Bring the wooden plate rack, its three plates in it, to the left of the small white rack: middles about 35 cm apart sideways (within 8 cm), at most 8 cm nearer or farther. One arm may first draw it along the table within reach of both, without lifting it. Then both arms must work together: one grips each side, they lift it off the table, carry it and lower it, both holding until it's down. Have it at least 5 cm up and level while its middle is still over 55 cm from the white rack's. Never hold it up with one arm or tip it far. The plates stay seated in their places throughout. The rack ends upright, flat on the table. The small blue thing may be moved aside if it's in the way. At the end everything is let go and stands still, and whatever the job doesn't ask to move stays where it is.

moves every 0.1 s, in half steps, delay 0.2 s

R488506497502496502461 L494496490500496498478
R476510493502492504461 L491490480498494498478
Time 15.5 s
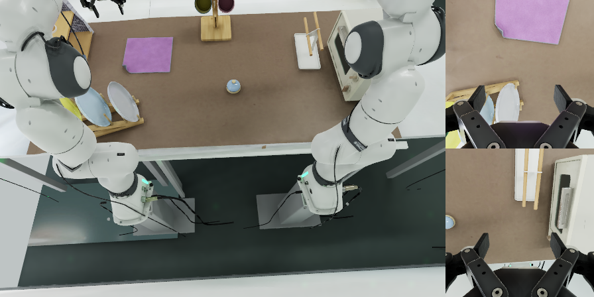C565 R590656475507600493600493502088e599610365 L394664459502600494599499515087e397607344

R439524483506482508463 L476478449496484494480
R405536474507474514479 L464464418492474490500
R368548456511464519495 L451448384493464484500
R350552443513458523500 L446438359493458480500
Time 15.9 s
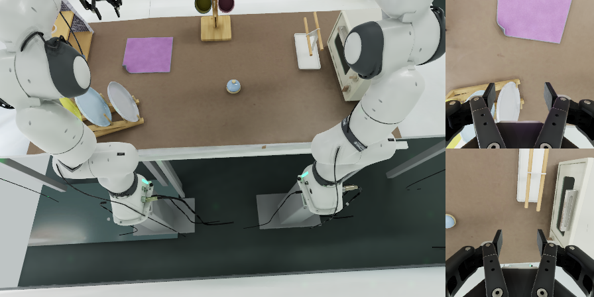C565 R586658476506600494600495506051e598610364 L392663457502600492598499517065e396607343

R341556435515454525500 L441438345493454478500
R341556431515452525500 L443444341491452478500
R343556431515452525500 L443452343491452476500
R345556433515454525500 L445458347491452476500
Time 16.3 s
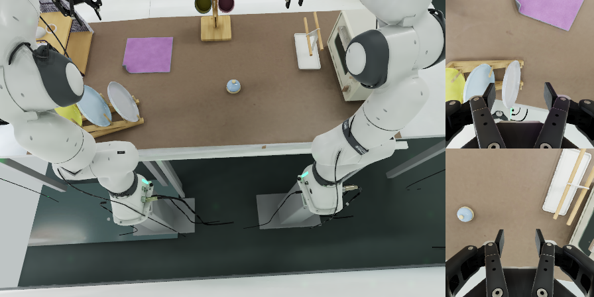C565 R566665472498600499597503524049e596608358 L382656443510599488594495533065e395605335

R345556435515454525500 L443466351491452476500
R345554439517454525500 L441468355491452476500
R345552441517454527500 L440474357493452478500
R343550441515452527500 L440478361493450478500
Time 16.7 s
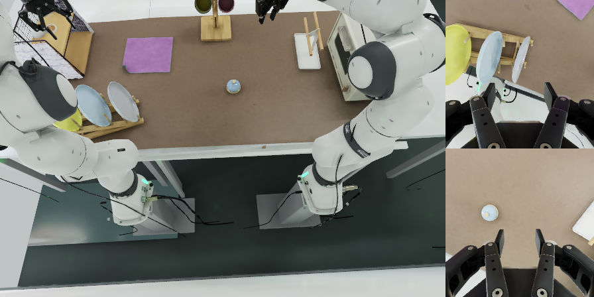C565 R537675463484599504586512550049e594606350 L368648418523596486581488557065e395605321

R344550443515452525500 L438486363493450476500
R344550445515454525500 L438492365493452476500
R338552451515454525500 L434504369493452476500
R334556454513454527500 L432514373491452476500
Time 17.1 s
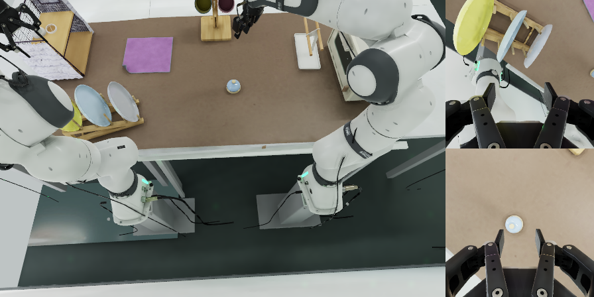C565 R513683454471596506569516570049e592606349 L355644397535593488564485575065e396606313

R332560458513452527500 L431532379491452478500
R330562462511452527500 L429546383489452479500
R329564464511452527500 L433574395489454479500
R327562466511454527500 L432594405487454479500
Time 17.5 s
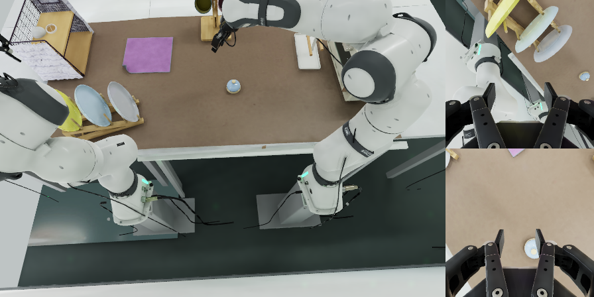C565 R489691446459591504548517586049e588608352 L342647378547588495543482589065e396606309

R323560468511454527500 L439622427485454481500
R319558470511454529500 L446642448483454481500
R317562470511452529500 L461656472483456481500
R315564470511452529500 L474664489483456481500
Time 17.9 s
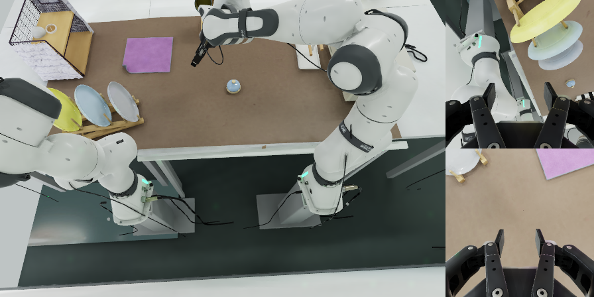C565 R466701438450586499524515596049e581612361 L331659364557582504519483597065e395606309

R317570472509452528500 L490664508483454481500
R317574472509454530500 L503662524487452479500
R327576476509456528500 L512650535489452479500
R339580481509460528500 L516640537491454480500
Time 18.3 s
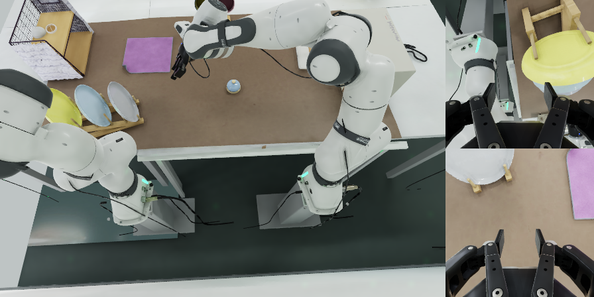C565 R443711430442581490497510599049e571621373 L326684361562578509497491600065e391606313

R364574490509466524500 L518616535493460484500
R388568497509470520500 L517596533495466486500
R418550504507478516500 L513566527496472490500
R440532507505486512500 L507544522498478492500
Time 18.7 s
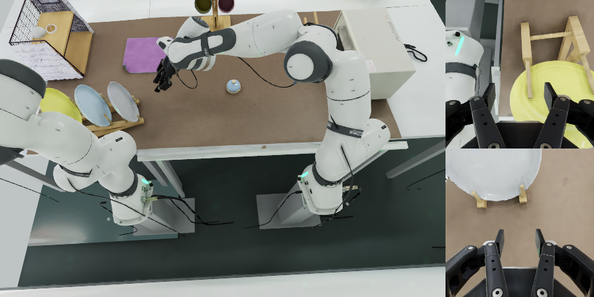C565 R423724424436574480476505597049e560635383 L328705365566573517478498597065e386606319

R459514510504492510500 L503522516500484496500
R472500509504496506500 L501508514500488498500
R480494509504496506500 L499502512502490498500
R482494507 L499498512502490498500
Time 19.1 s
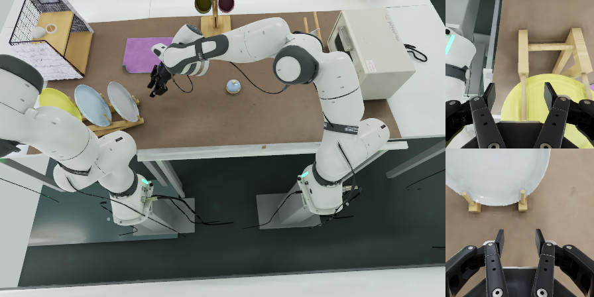C565 R416730424434572477469502595049e555644387 L330712367567571520471501596065e384606323

R484496505 L500498510502492498500
R486498505 L500500510502492498500
R488500505 L500500508502494498500
R490502504 L502500504
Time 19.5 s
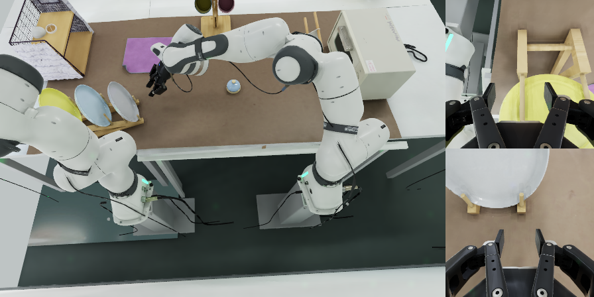C565 R415729424434571477468501595049e555644388 L330712367567571521470501595065e384606323

R494502504 L502502502
hold
hold
hold
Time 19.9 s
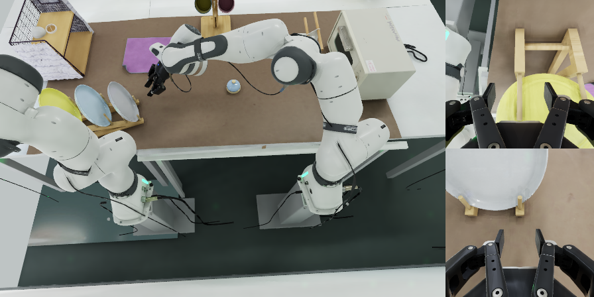C565 R413730425433571477467500594049e554646388 L330712368567570523467500595065e384606323

R504498500
R504498498
R504500498
R504500498
R504500498
R504500498
R504500498
R504500498
R504500498
R504500498
R504500498
R504500498
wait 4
R490508496 L510512504
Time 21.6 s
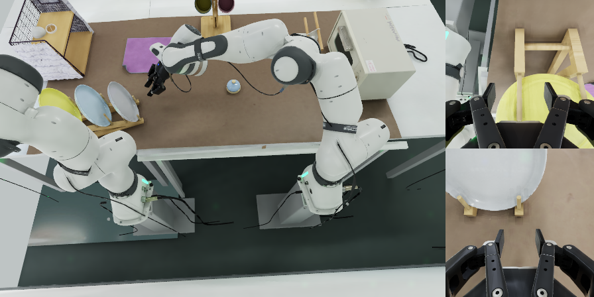C565 R413730425433570477467500594049e554647388 L330712368567570523467500594065e384606323

R478518491 L520524507
R455538482 L541546514
R429556477 L561562523
R419564478 L567562525
R413566486 L565556525
R426554497498506500500 L549536518
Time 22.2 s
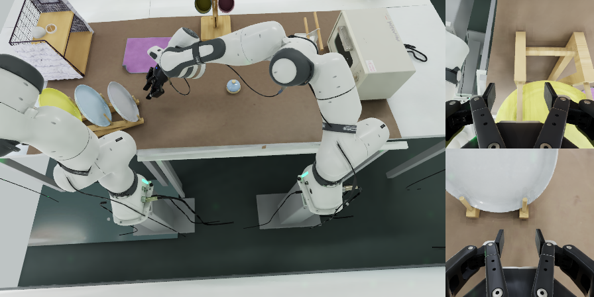C565 R411733421434571476465499594049e552648388 L334719369567570522467502594065e384606323

R440540505498506500500 L535520514
R457526512498506500500 L522504509
R467514513 L514496509506500504500
R475510513 L510492508506500504500
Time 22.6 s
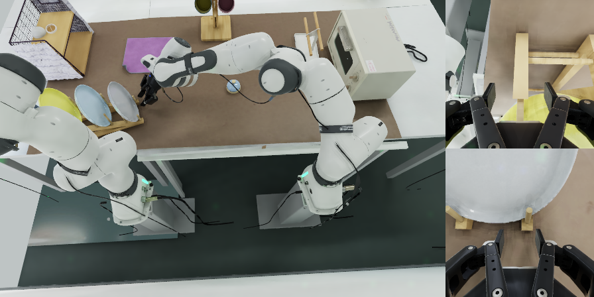C565 R403739418434571476465499594049e546656387 L341726371568570521467503594065e384606324

R480510509 L510490508506500504500
R482512507 L510490508506500502500
R482514503 L510490508
R482510505 L508492506
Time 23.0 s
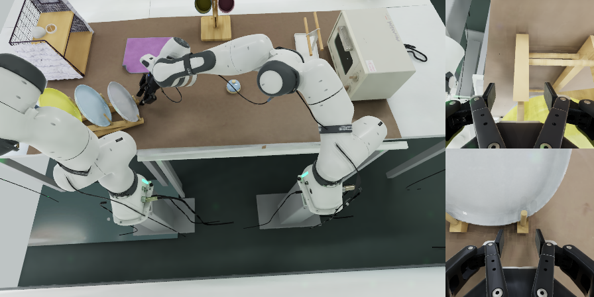C565 R402739419433571477466499594049e545658386 L341727371568570522467503594065e384606323

R482502507 L506494504
R487492511 L504496502
R493488512
R500488508
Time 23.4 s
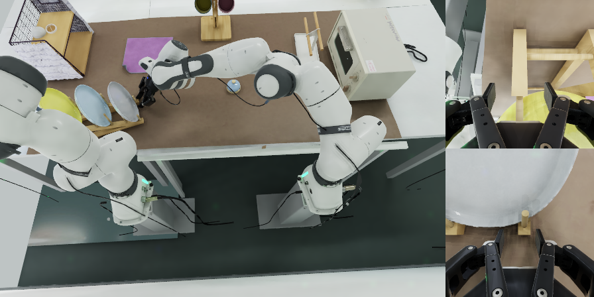C565 R400742419434572477467501594049e543660386 L342725372567570523467500594065e386606321

R502492504
R504496500
R504500498
R504500496
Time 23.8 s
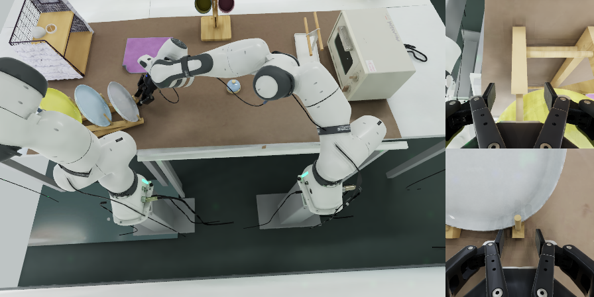C565 R399741420433571477468500595049e543661386 L342725373567570524467499594065e386605320

R504500496
R504500496
R504500496
R504500496
R504500496
R504500498
R504498498
R504498498
R504498500
R504496500
R504496500
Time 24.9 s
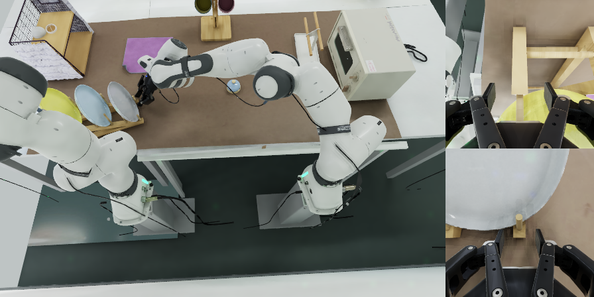C565 R399741420434571477467500595049e543661386 L342725372567570524467500594065e386606321

R502496500
R502496500
hold
hold
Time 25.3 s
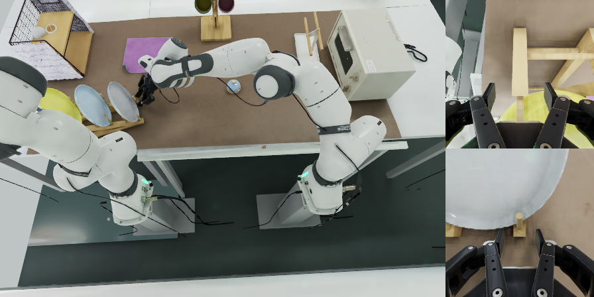C565 R400741420434571477467500595049e543661386 L342726372567570523467500594065e386606321

hold
hold
hold
R498500500500500502460 L502500500500500500460
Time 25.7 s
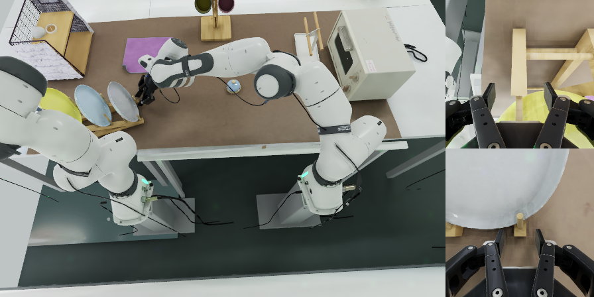C565 R400741420434571477467500594049e543660386 L342725372567570523467500594065e386606321

R498500500500500502460 L502500500500500500460
R498500500500500502460 L502500500500500500460
R498502502500500500470 L502500500500500500460
R500502500500500500483 L502500500500500500469
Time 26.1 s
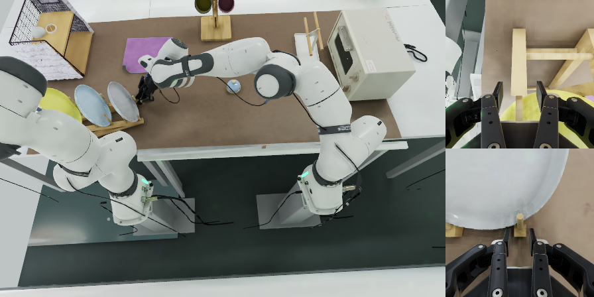C565 R400741420433571477468500595024e543660386 L342725372567570523467500594039e386606321

R500502500500500500483 L502500500500500500478
R498502500500500500483 L500500500500500500481
L500500500500500500481
L500500500500500500481
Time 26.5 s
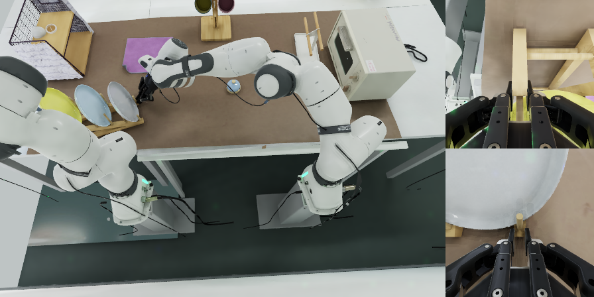C565 R400741420433571477468500595018e543660386 L342725372567570523467500594019e386606321

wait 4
R498494500 L500494500
R498488500 L500488500
R498470500 L500470500
R498452500 L500450500
R500422500 L500420500
R500396500 L502394498
R502388498 L504384494
R502388496 L508386490
R502412494 L509408488
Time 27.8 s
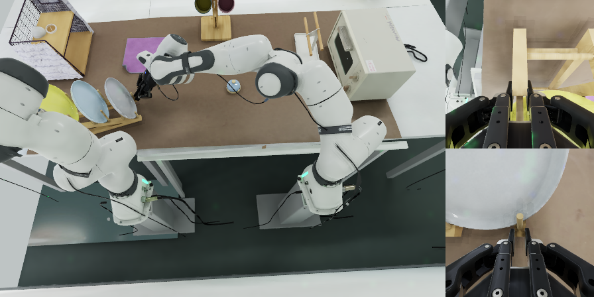C565 R399734421433570477468500595018e544657385 L341718374568570523468501595019e387605319

R502434492 L509430486
R502460492 L509456488
R502476492 L509472488
R502484492 L506478490
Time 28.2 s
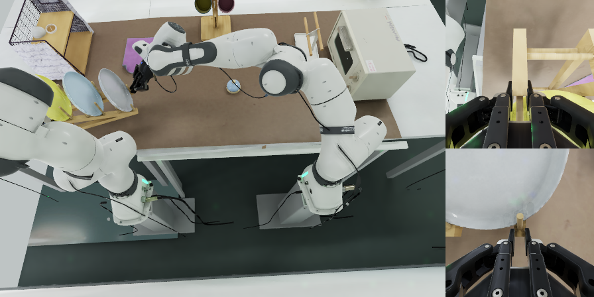C565 R399722421432570478468499595018e546652384 L341707374568570523467500594019e392606313

R502484492 L506480490
R502484492 L506480490
R500486494 L506480490
R500488494 L504482490
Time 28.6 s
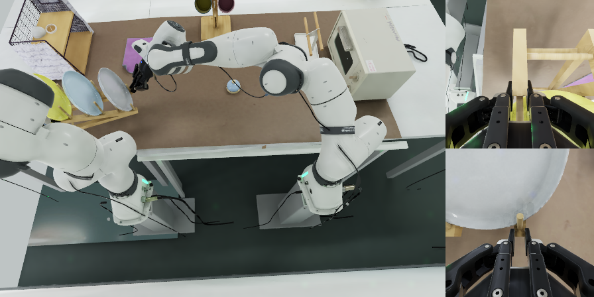C565 R400721421433571477468500595018e546652384 L341707374568570523467501594019e392606313

R498494496 L504486492
L504492494
R498504498 L504498496
R500506500 L504502498
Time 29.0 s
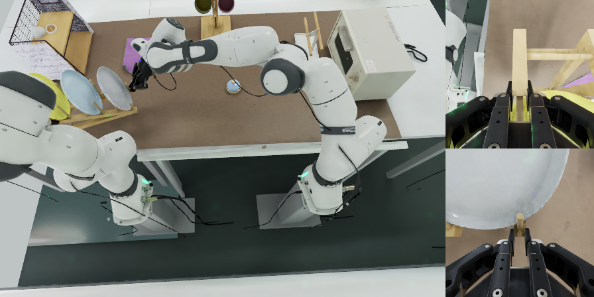C565 R400719420434571477467500595018e546650383 L342704373567570523467501594019e394606311

R500506502 L504504500
R500506502 L504504500
R500506504 L504504500
R500506504 L504504502
R500504504 L502504502
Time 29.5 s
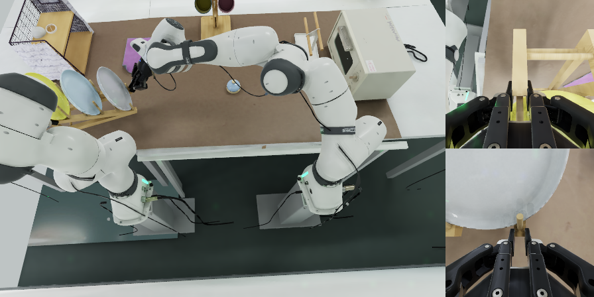C565 R400719419434571477467500595018e546650383 L342704372567571523467501594019e395606310

R498502504
R498500504
R498500504
R498500504
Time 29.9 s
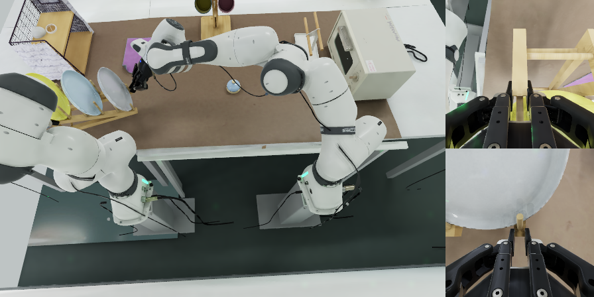C565 R400720419434571477467501595018e546650383 L342704372567571523467501594019e395606310

R498500504
R498500504
R498500504
R498500504
R498500504
R506498508 L508500506
R513498513 L516500511
R537498524 L539500522
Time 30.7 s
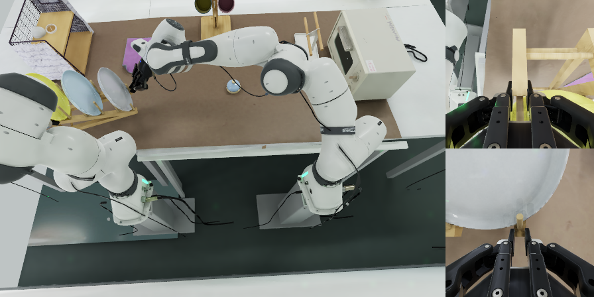C565 R400720419434571477467501595018e546650383 L342704372567571523467500594019e395606310

R559496531 L561498529
R580492538 L582496538
R596488538 L594492540
R604484537 L600490541
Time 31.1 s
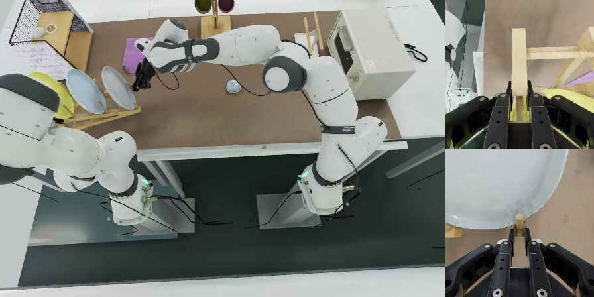C565 R404721423434571477468500595018e549649385 L346705375567570523469499595019e396606309

R607482533 L600490539
R607482533 L600492539
R605484531 L598494539
R605484531 L596494538
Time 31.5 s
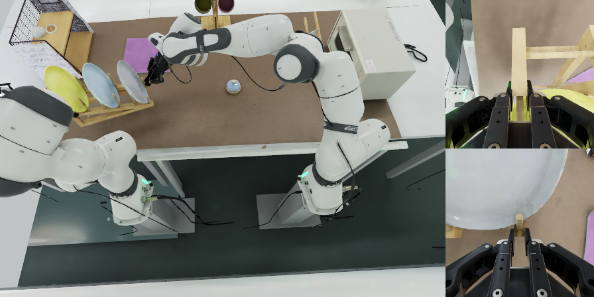C565 R416721430433571477468500595018e557644389 L359705382567570523469499595019e402608304

R605486533 L596496540
R603486533 L594494540
R603486533 L594494540
R603484533 L594494540
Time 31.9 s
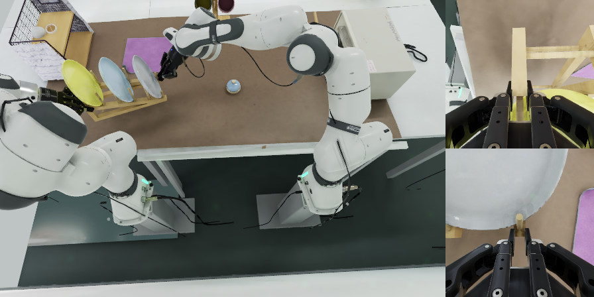C565 R430721437433571477468500595018e566638391 L373705388567570523469499595019e408610298

R603484533 L594494540
R603484535 L594494542
R603484535 L594494542
R601484535 L592494542
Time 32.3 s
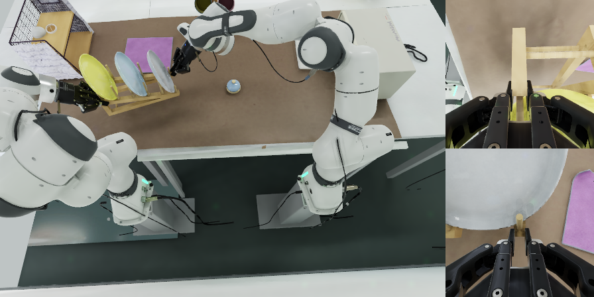C565 R443721443433571477468500595018e574634391 L386705395567570523469499595019e411613293

R601484535 L592494544
R601484535 L590494544
R599482535 L590492544
R598482537 L588492546
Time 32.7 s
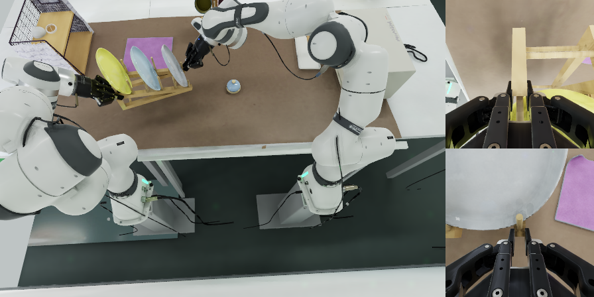C565 R456721450433571477468500595018e581631392 L399705402567570523469499595019e412614291

R596482536 L588492546496498500490e496498504
R596484536 L586494548e495494512
R596484538 L586496550
R598486541 L586496554
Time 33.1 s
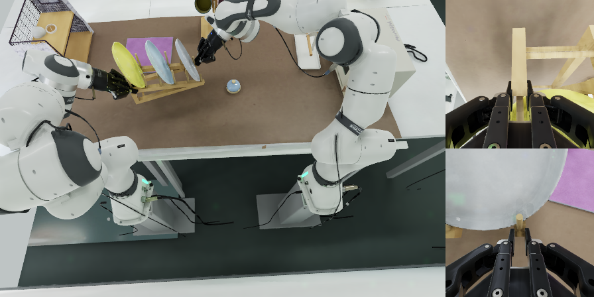C565 R469721457434571477467500595018e587630392 L412705409567570523469498595019e411614290

R598486543 L586496556
R600486547498504502490 L585498562494500498490
R602488549 L587498564494500498490
R602488551 L587500568494500498490
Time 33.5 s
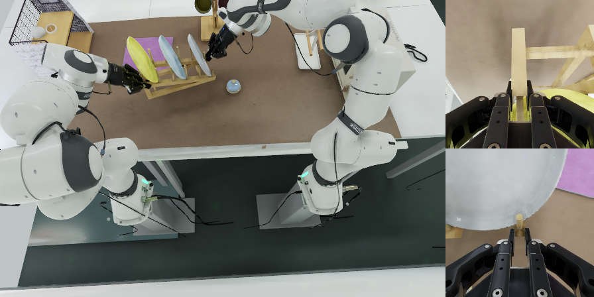C565 R481721464433571477467500594018e592629392 L424704415566571524468497595019e410613292

R602488553 L587502570494500496490
R602488557 L587502570494498496490
R599488559 L587502572494498496490
R599490561 L587504572494498496490
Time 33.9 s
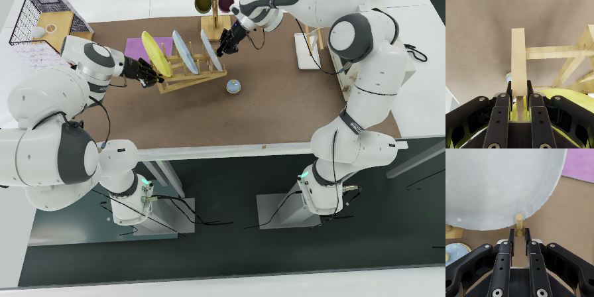C565 R494722470433571477468500595018e597629393 L437705422566571524469497595019e408610299

R597492562 L587506574494498496490
R595496562 L585508574494498496490
R593502564498502500490 L585514574492496496490
R593506566 L585518574492496496490
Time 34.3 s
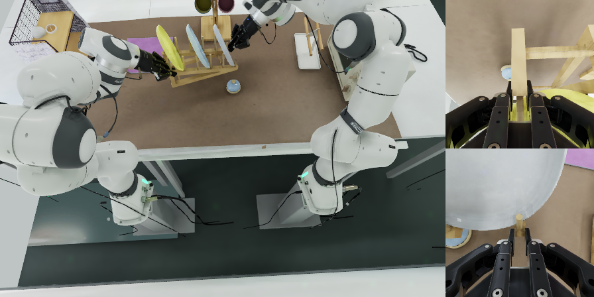C565 R505722477433571478469500595018e600629393 L447705429567571523470497595019e407608307

R591510566 L585522574492496496490
R591516568 L587524574492496496490
R591520570 L587528576492496496490
R591522570 L587530574492496496490
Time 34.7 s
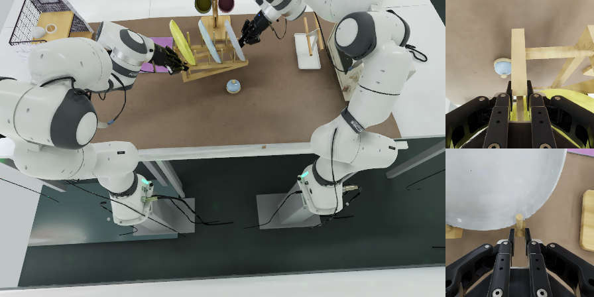C565 R519723485433571479470500595018e604632395 L460707439567571522472497596019e407606320

R589528568 L587538574492494496490
R585532566 L581542570494494496490
R572528555 L567538561494494496490
R560530547 L556540553494496496490
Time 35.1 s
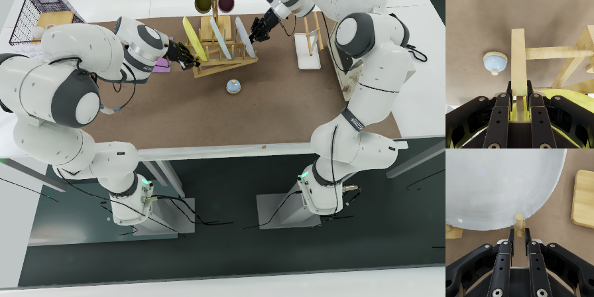C565 R530727493433571479471500596018e607637400 L472710447566572522472497596019e407606333

R548528538 L544540544494496494490
R541526534 L536536540494496496490
R535520528 L529532533494496496490
R529518523 L525530527496496496490
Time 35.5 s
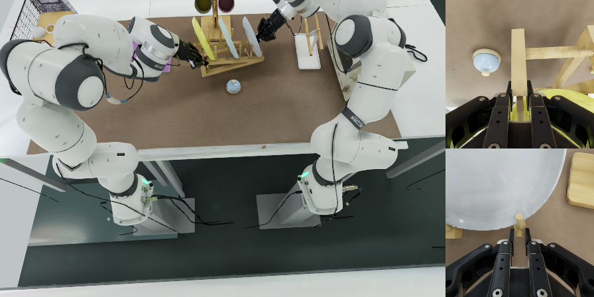C565 R538732498433571479471501596018e610642403 L479715452567571521472498596019e407608344

R525516519 L521528523496496496490
R521514517 L517526521496496496490
R519514515 L515526519496496496490
R519510515 L515524519496496496490
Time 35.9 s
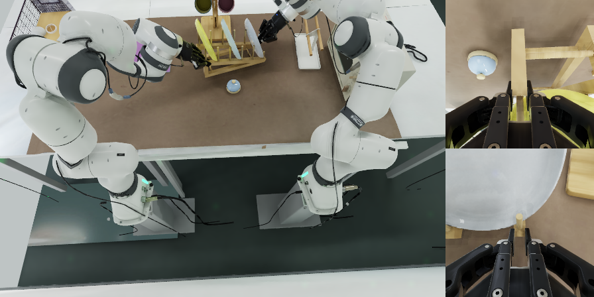C565 R540736500433571479471501596018e610646405 L481719454567571521472498596019e406609350

R517510515 L513524517498496496490
R517510513 L513526517498496496490
R515508513 L511522515498496496490
R514504511 L509518514498496496490
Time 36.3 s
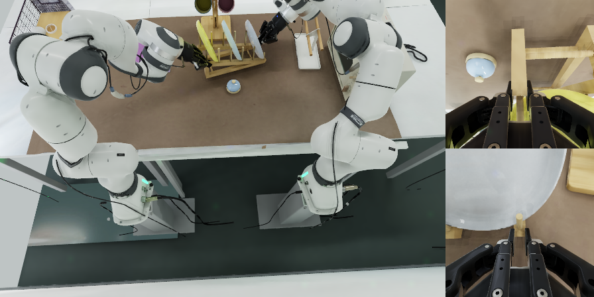C565 R540738501432571479471501596018e611647406 L482721455567572520472499596019e406610352

R514500511 L509514514
R514498511 L509510514
R514498511 L509510514
R514498511 L509510514
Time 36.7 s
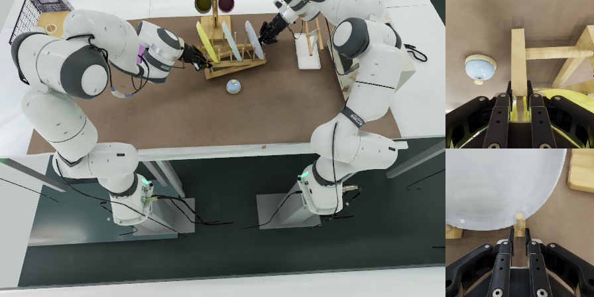C565 R541739501432570478471501596018e611648406 L482722455567571521472499596019e407610353

R512498509 L507510512
R510500506 L506508510
R504500502 L502504508
L498500506
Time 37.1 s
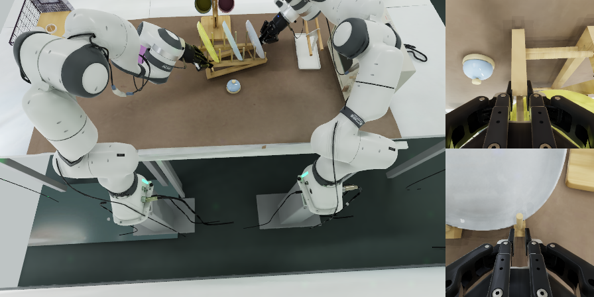C565 R542739502433571479471500596018e611648407 L483723456568571521471499596019e407611355

R498500496 L496498502
R496498494 L496496500
R496498494 L496496500
R496498494 L496496500
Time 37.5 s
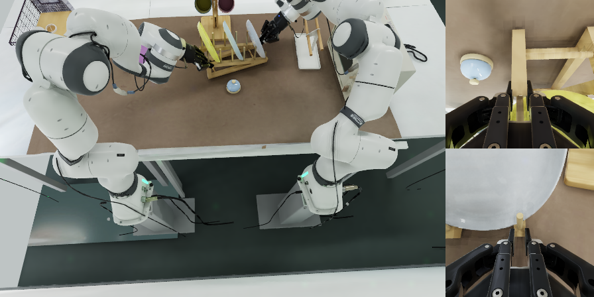C565 R543739503433571479470500596018e611649407 L484724457568570521471500596019e407611356

R498500494 L496496500
R498500494 L496496500
R498500494 L496496500
R498500494 L496496500
R498500492 L496496500
R498500494 L496496500
R498500494 L496496500
R498500494 L496496500
R498500494 L496496500
R498500494 L496496500
R498500494 L498496500
R500500496 L500496500
L500496500
L500496502
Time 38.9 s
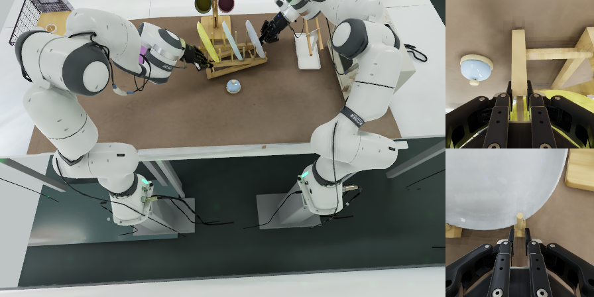C565 R542739503433571478470500595018e611649407 L483724457568570521470500595019e407611356

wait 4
R502504498 L502502500
R500506498 L502506500
R502510498 L502508500
R500514500 L502512500
R500516500 L502514500
R500518502 L502518502
R500520504 L502520502
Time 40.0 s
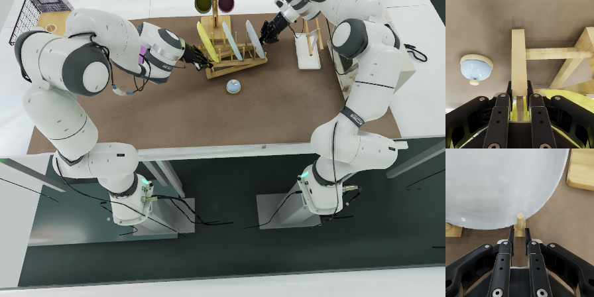C565 R542739502433571478469501595018e611649407 L483724457568571521470500595019e407611355

R500522506 L504522504
R500522508 L504524504
R500524510 L504524504
R499522512 L504526506
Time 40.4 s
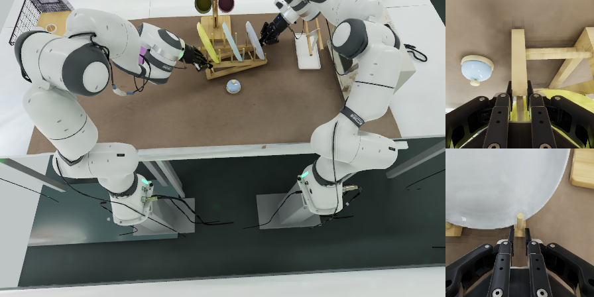C565 R542740501433571477469502595018e611649407 L483724456568571521470501595019e407611355

R499522512 L504526506
R499520514 L504526506
R499520514 L504526506
R499516514504504500531 L506522506502502502540
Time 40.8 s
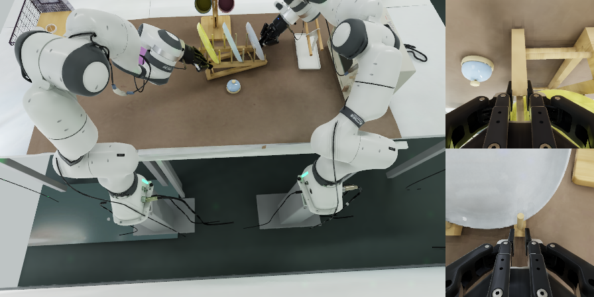C565 R542741501433571476469502595018e611650407 L483725456568570521469501595019e407611355

R499514514504504500531 L506520506502502502540
R499508516504504500531 L506514506502502502540
R499502516504506500520 L508508500500504500536
R509492520502506500507 L504502494500504500523
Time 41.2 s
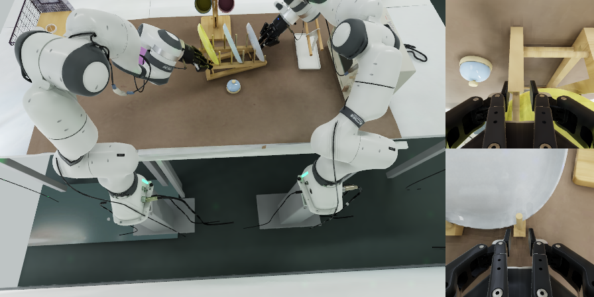C565 R542741500433571476468501595035e611650407 L482724457567571522468500595036e407611355

R517484523502506500500 L497498488498506500510
R539456530502506500500 L475478479
R557430533 L457458470496506500500
R563394533 L440434459496506502500
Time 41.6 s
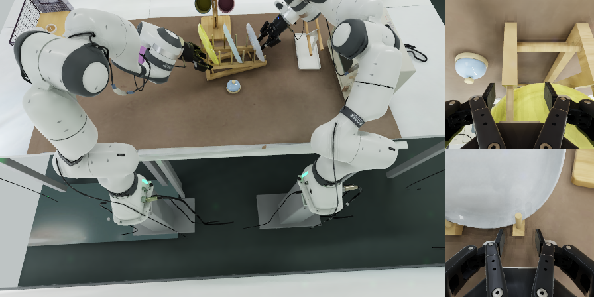C565 R543740501433571477468501595048e611649407 L482722459567570524467499595066e406610354

R561370531 L428418449496508504500
R543352526500506498500 L431404443494508506500
R525344521500508498500 L435400443494508508500
R509374516498508498500 L452426448494508508500
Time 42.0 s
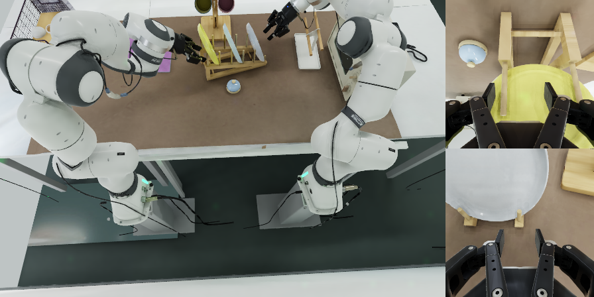C565 R552725504433570477467500594048e613646405 L474709458569568525467499594066e405607344

R499408514498508500500 L466454456494506508500
R497452514498508502500 L482494463494506508500
R497484516498508502500 L489522471492508508500
R497500516496508504500 L493536478492508508500
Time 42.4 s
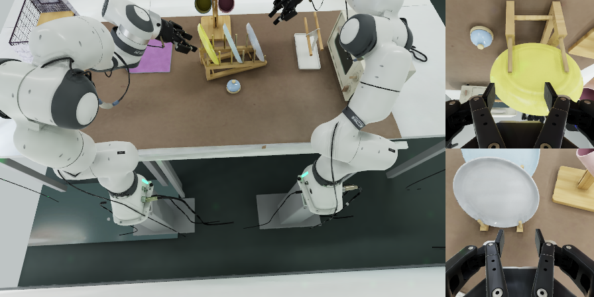C565 R554706504434572478467499594048e613641402 L468691455569568526467498594066e406605329

R497502516496508504500 L493540482492508508500
R497502516496508504500 L495538482492508508500
R497502518496508502500 L495538484492508506500
R497502518498508504500 L497532488494506504500
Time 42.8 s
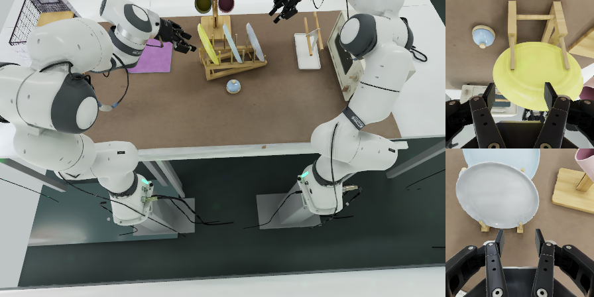C565 R554704504434572477467499594048e613640402 L467691453568568526467498594066e406605327

R495502518500506504500 L498522496496504502500
R495502514 L502514500
R496500510 L504506504
R496498506 L504500504
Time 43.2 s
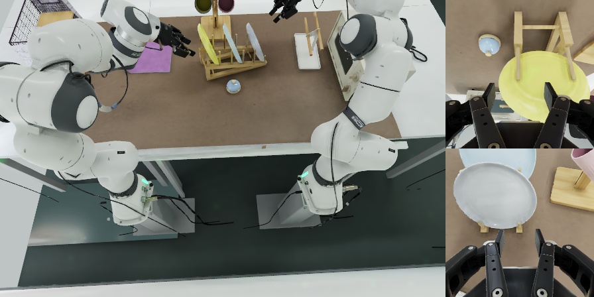C565 R554705505433571478470501595048e613641402 L466695451567571522469500595066e406605328

R496498502 L504496506
R498498500 L504494506
L504494504
L504496504
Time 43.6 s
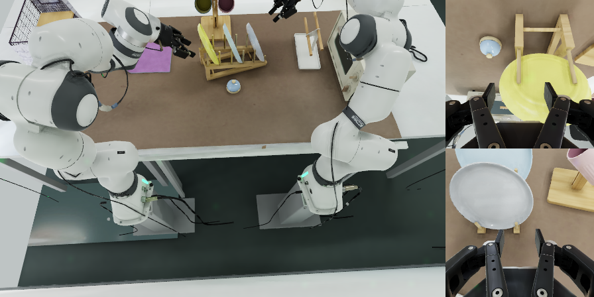C565 R554705506432570479470500596048e613642403 L466696451567571521469501595066e406605328

hold
hold
hold
hold
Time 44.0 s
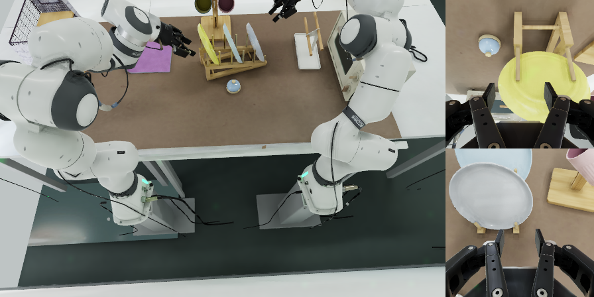C565 R554705506432570479471500596048e613642403 L467695451568570521469500595066e406605329

hold
hold
hold
hold
hold
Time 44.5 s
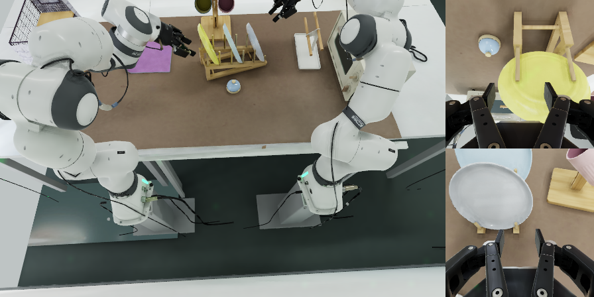C565 R554705506432570479471500596048e613642403 L467695452568570521470500595066e406605329

hold
hold
hold
hold
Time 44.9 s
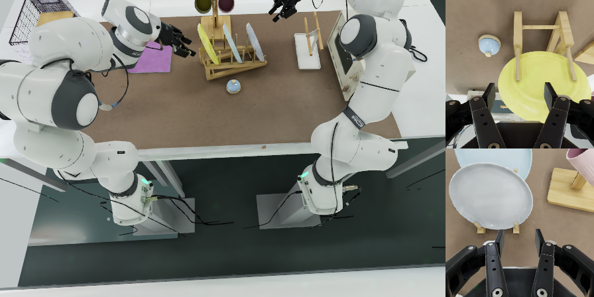C565 R554705506432570479471500596048e613642403 L467695451568570521470500595066e406605329

hold
hold
hold
hold
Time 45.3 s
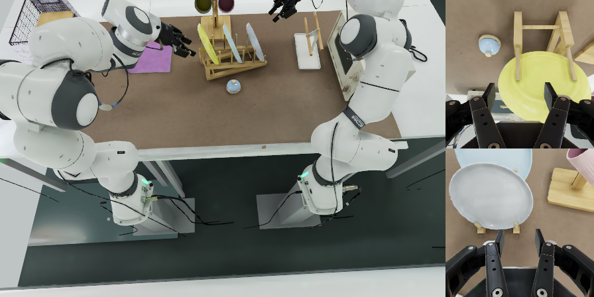C565 R554705506432570479470500596048e613642403 L467695451568570521470500595066e406605329

done
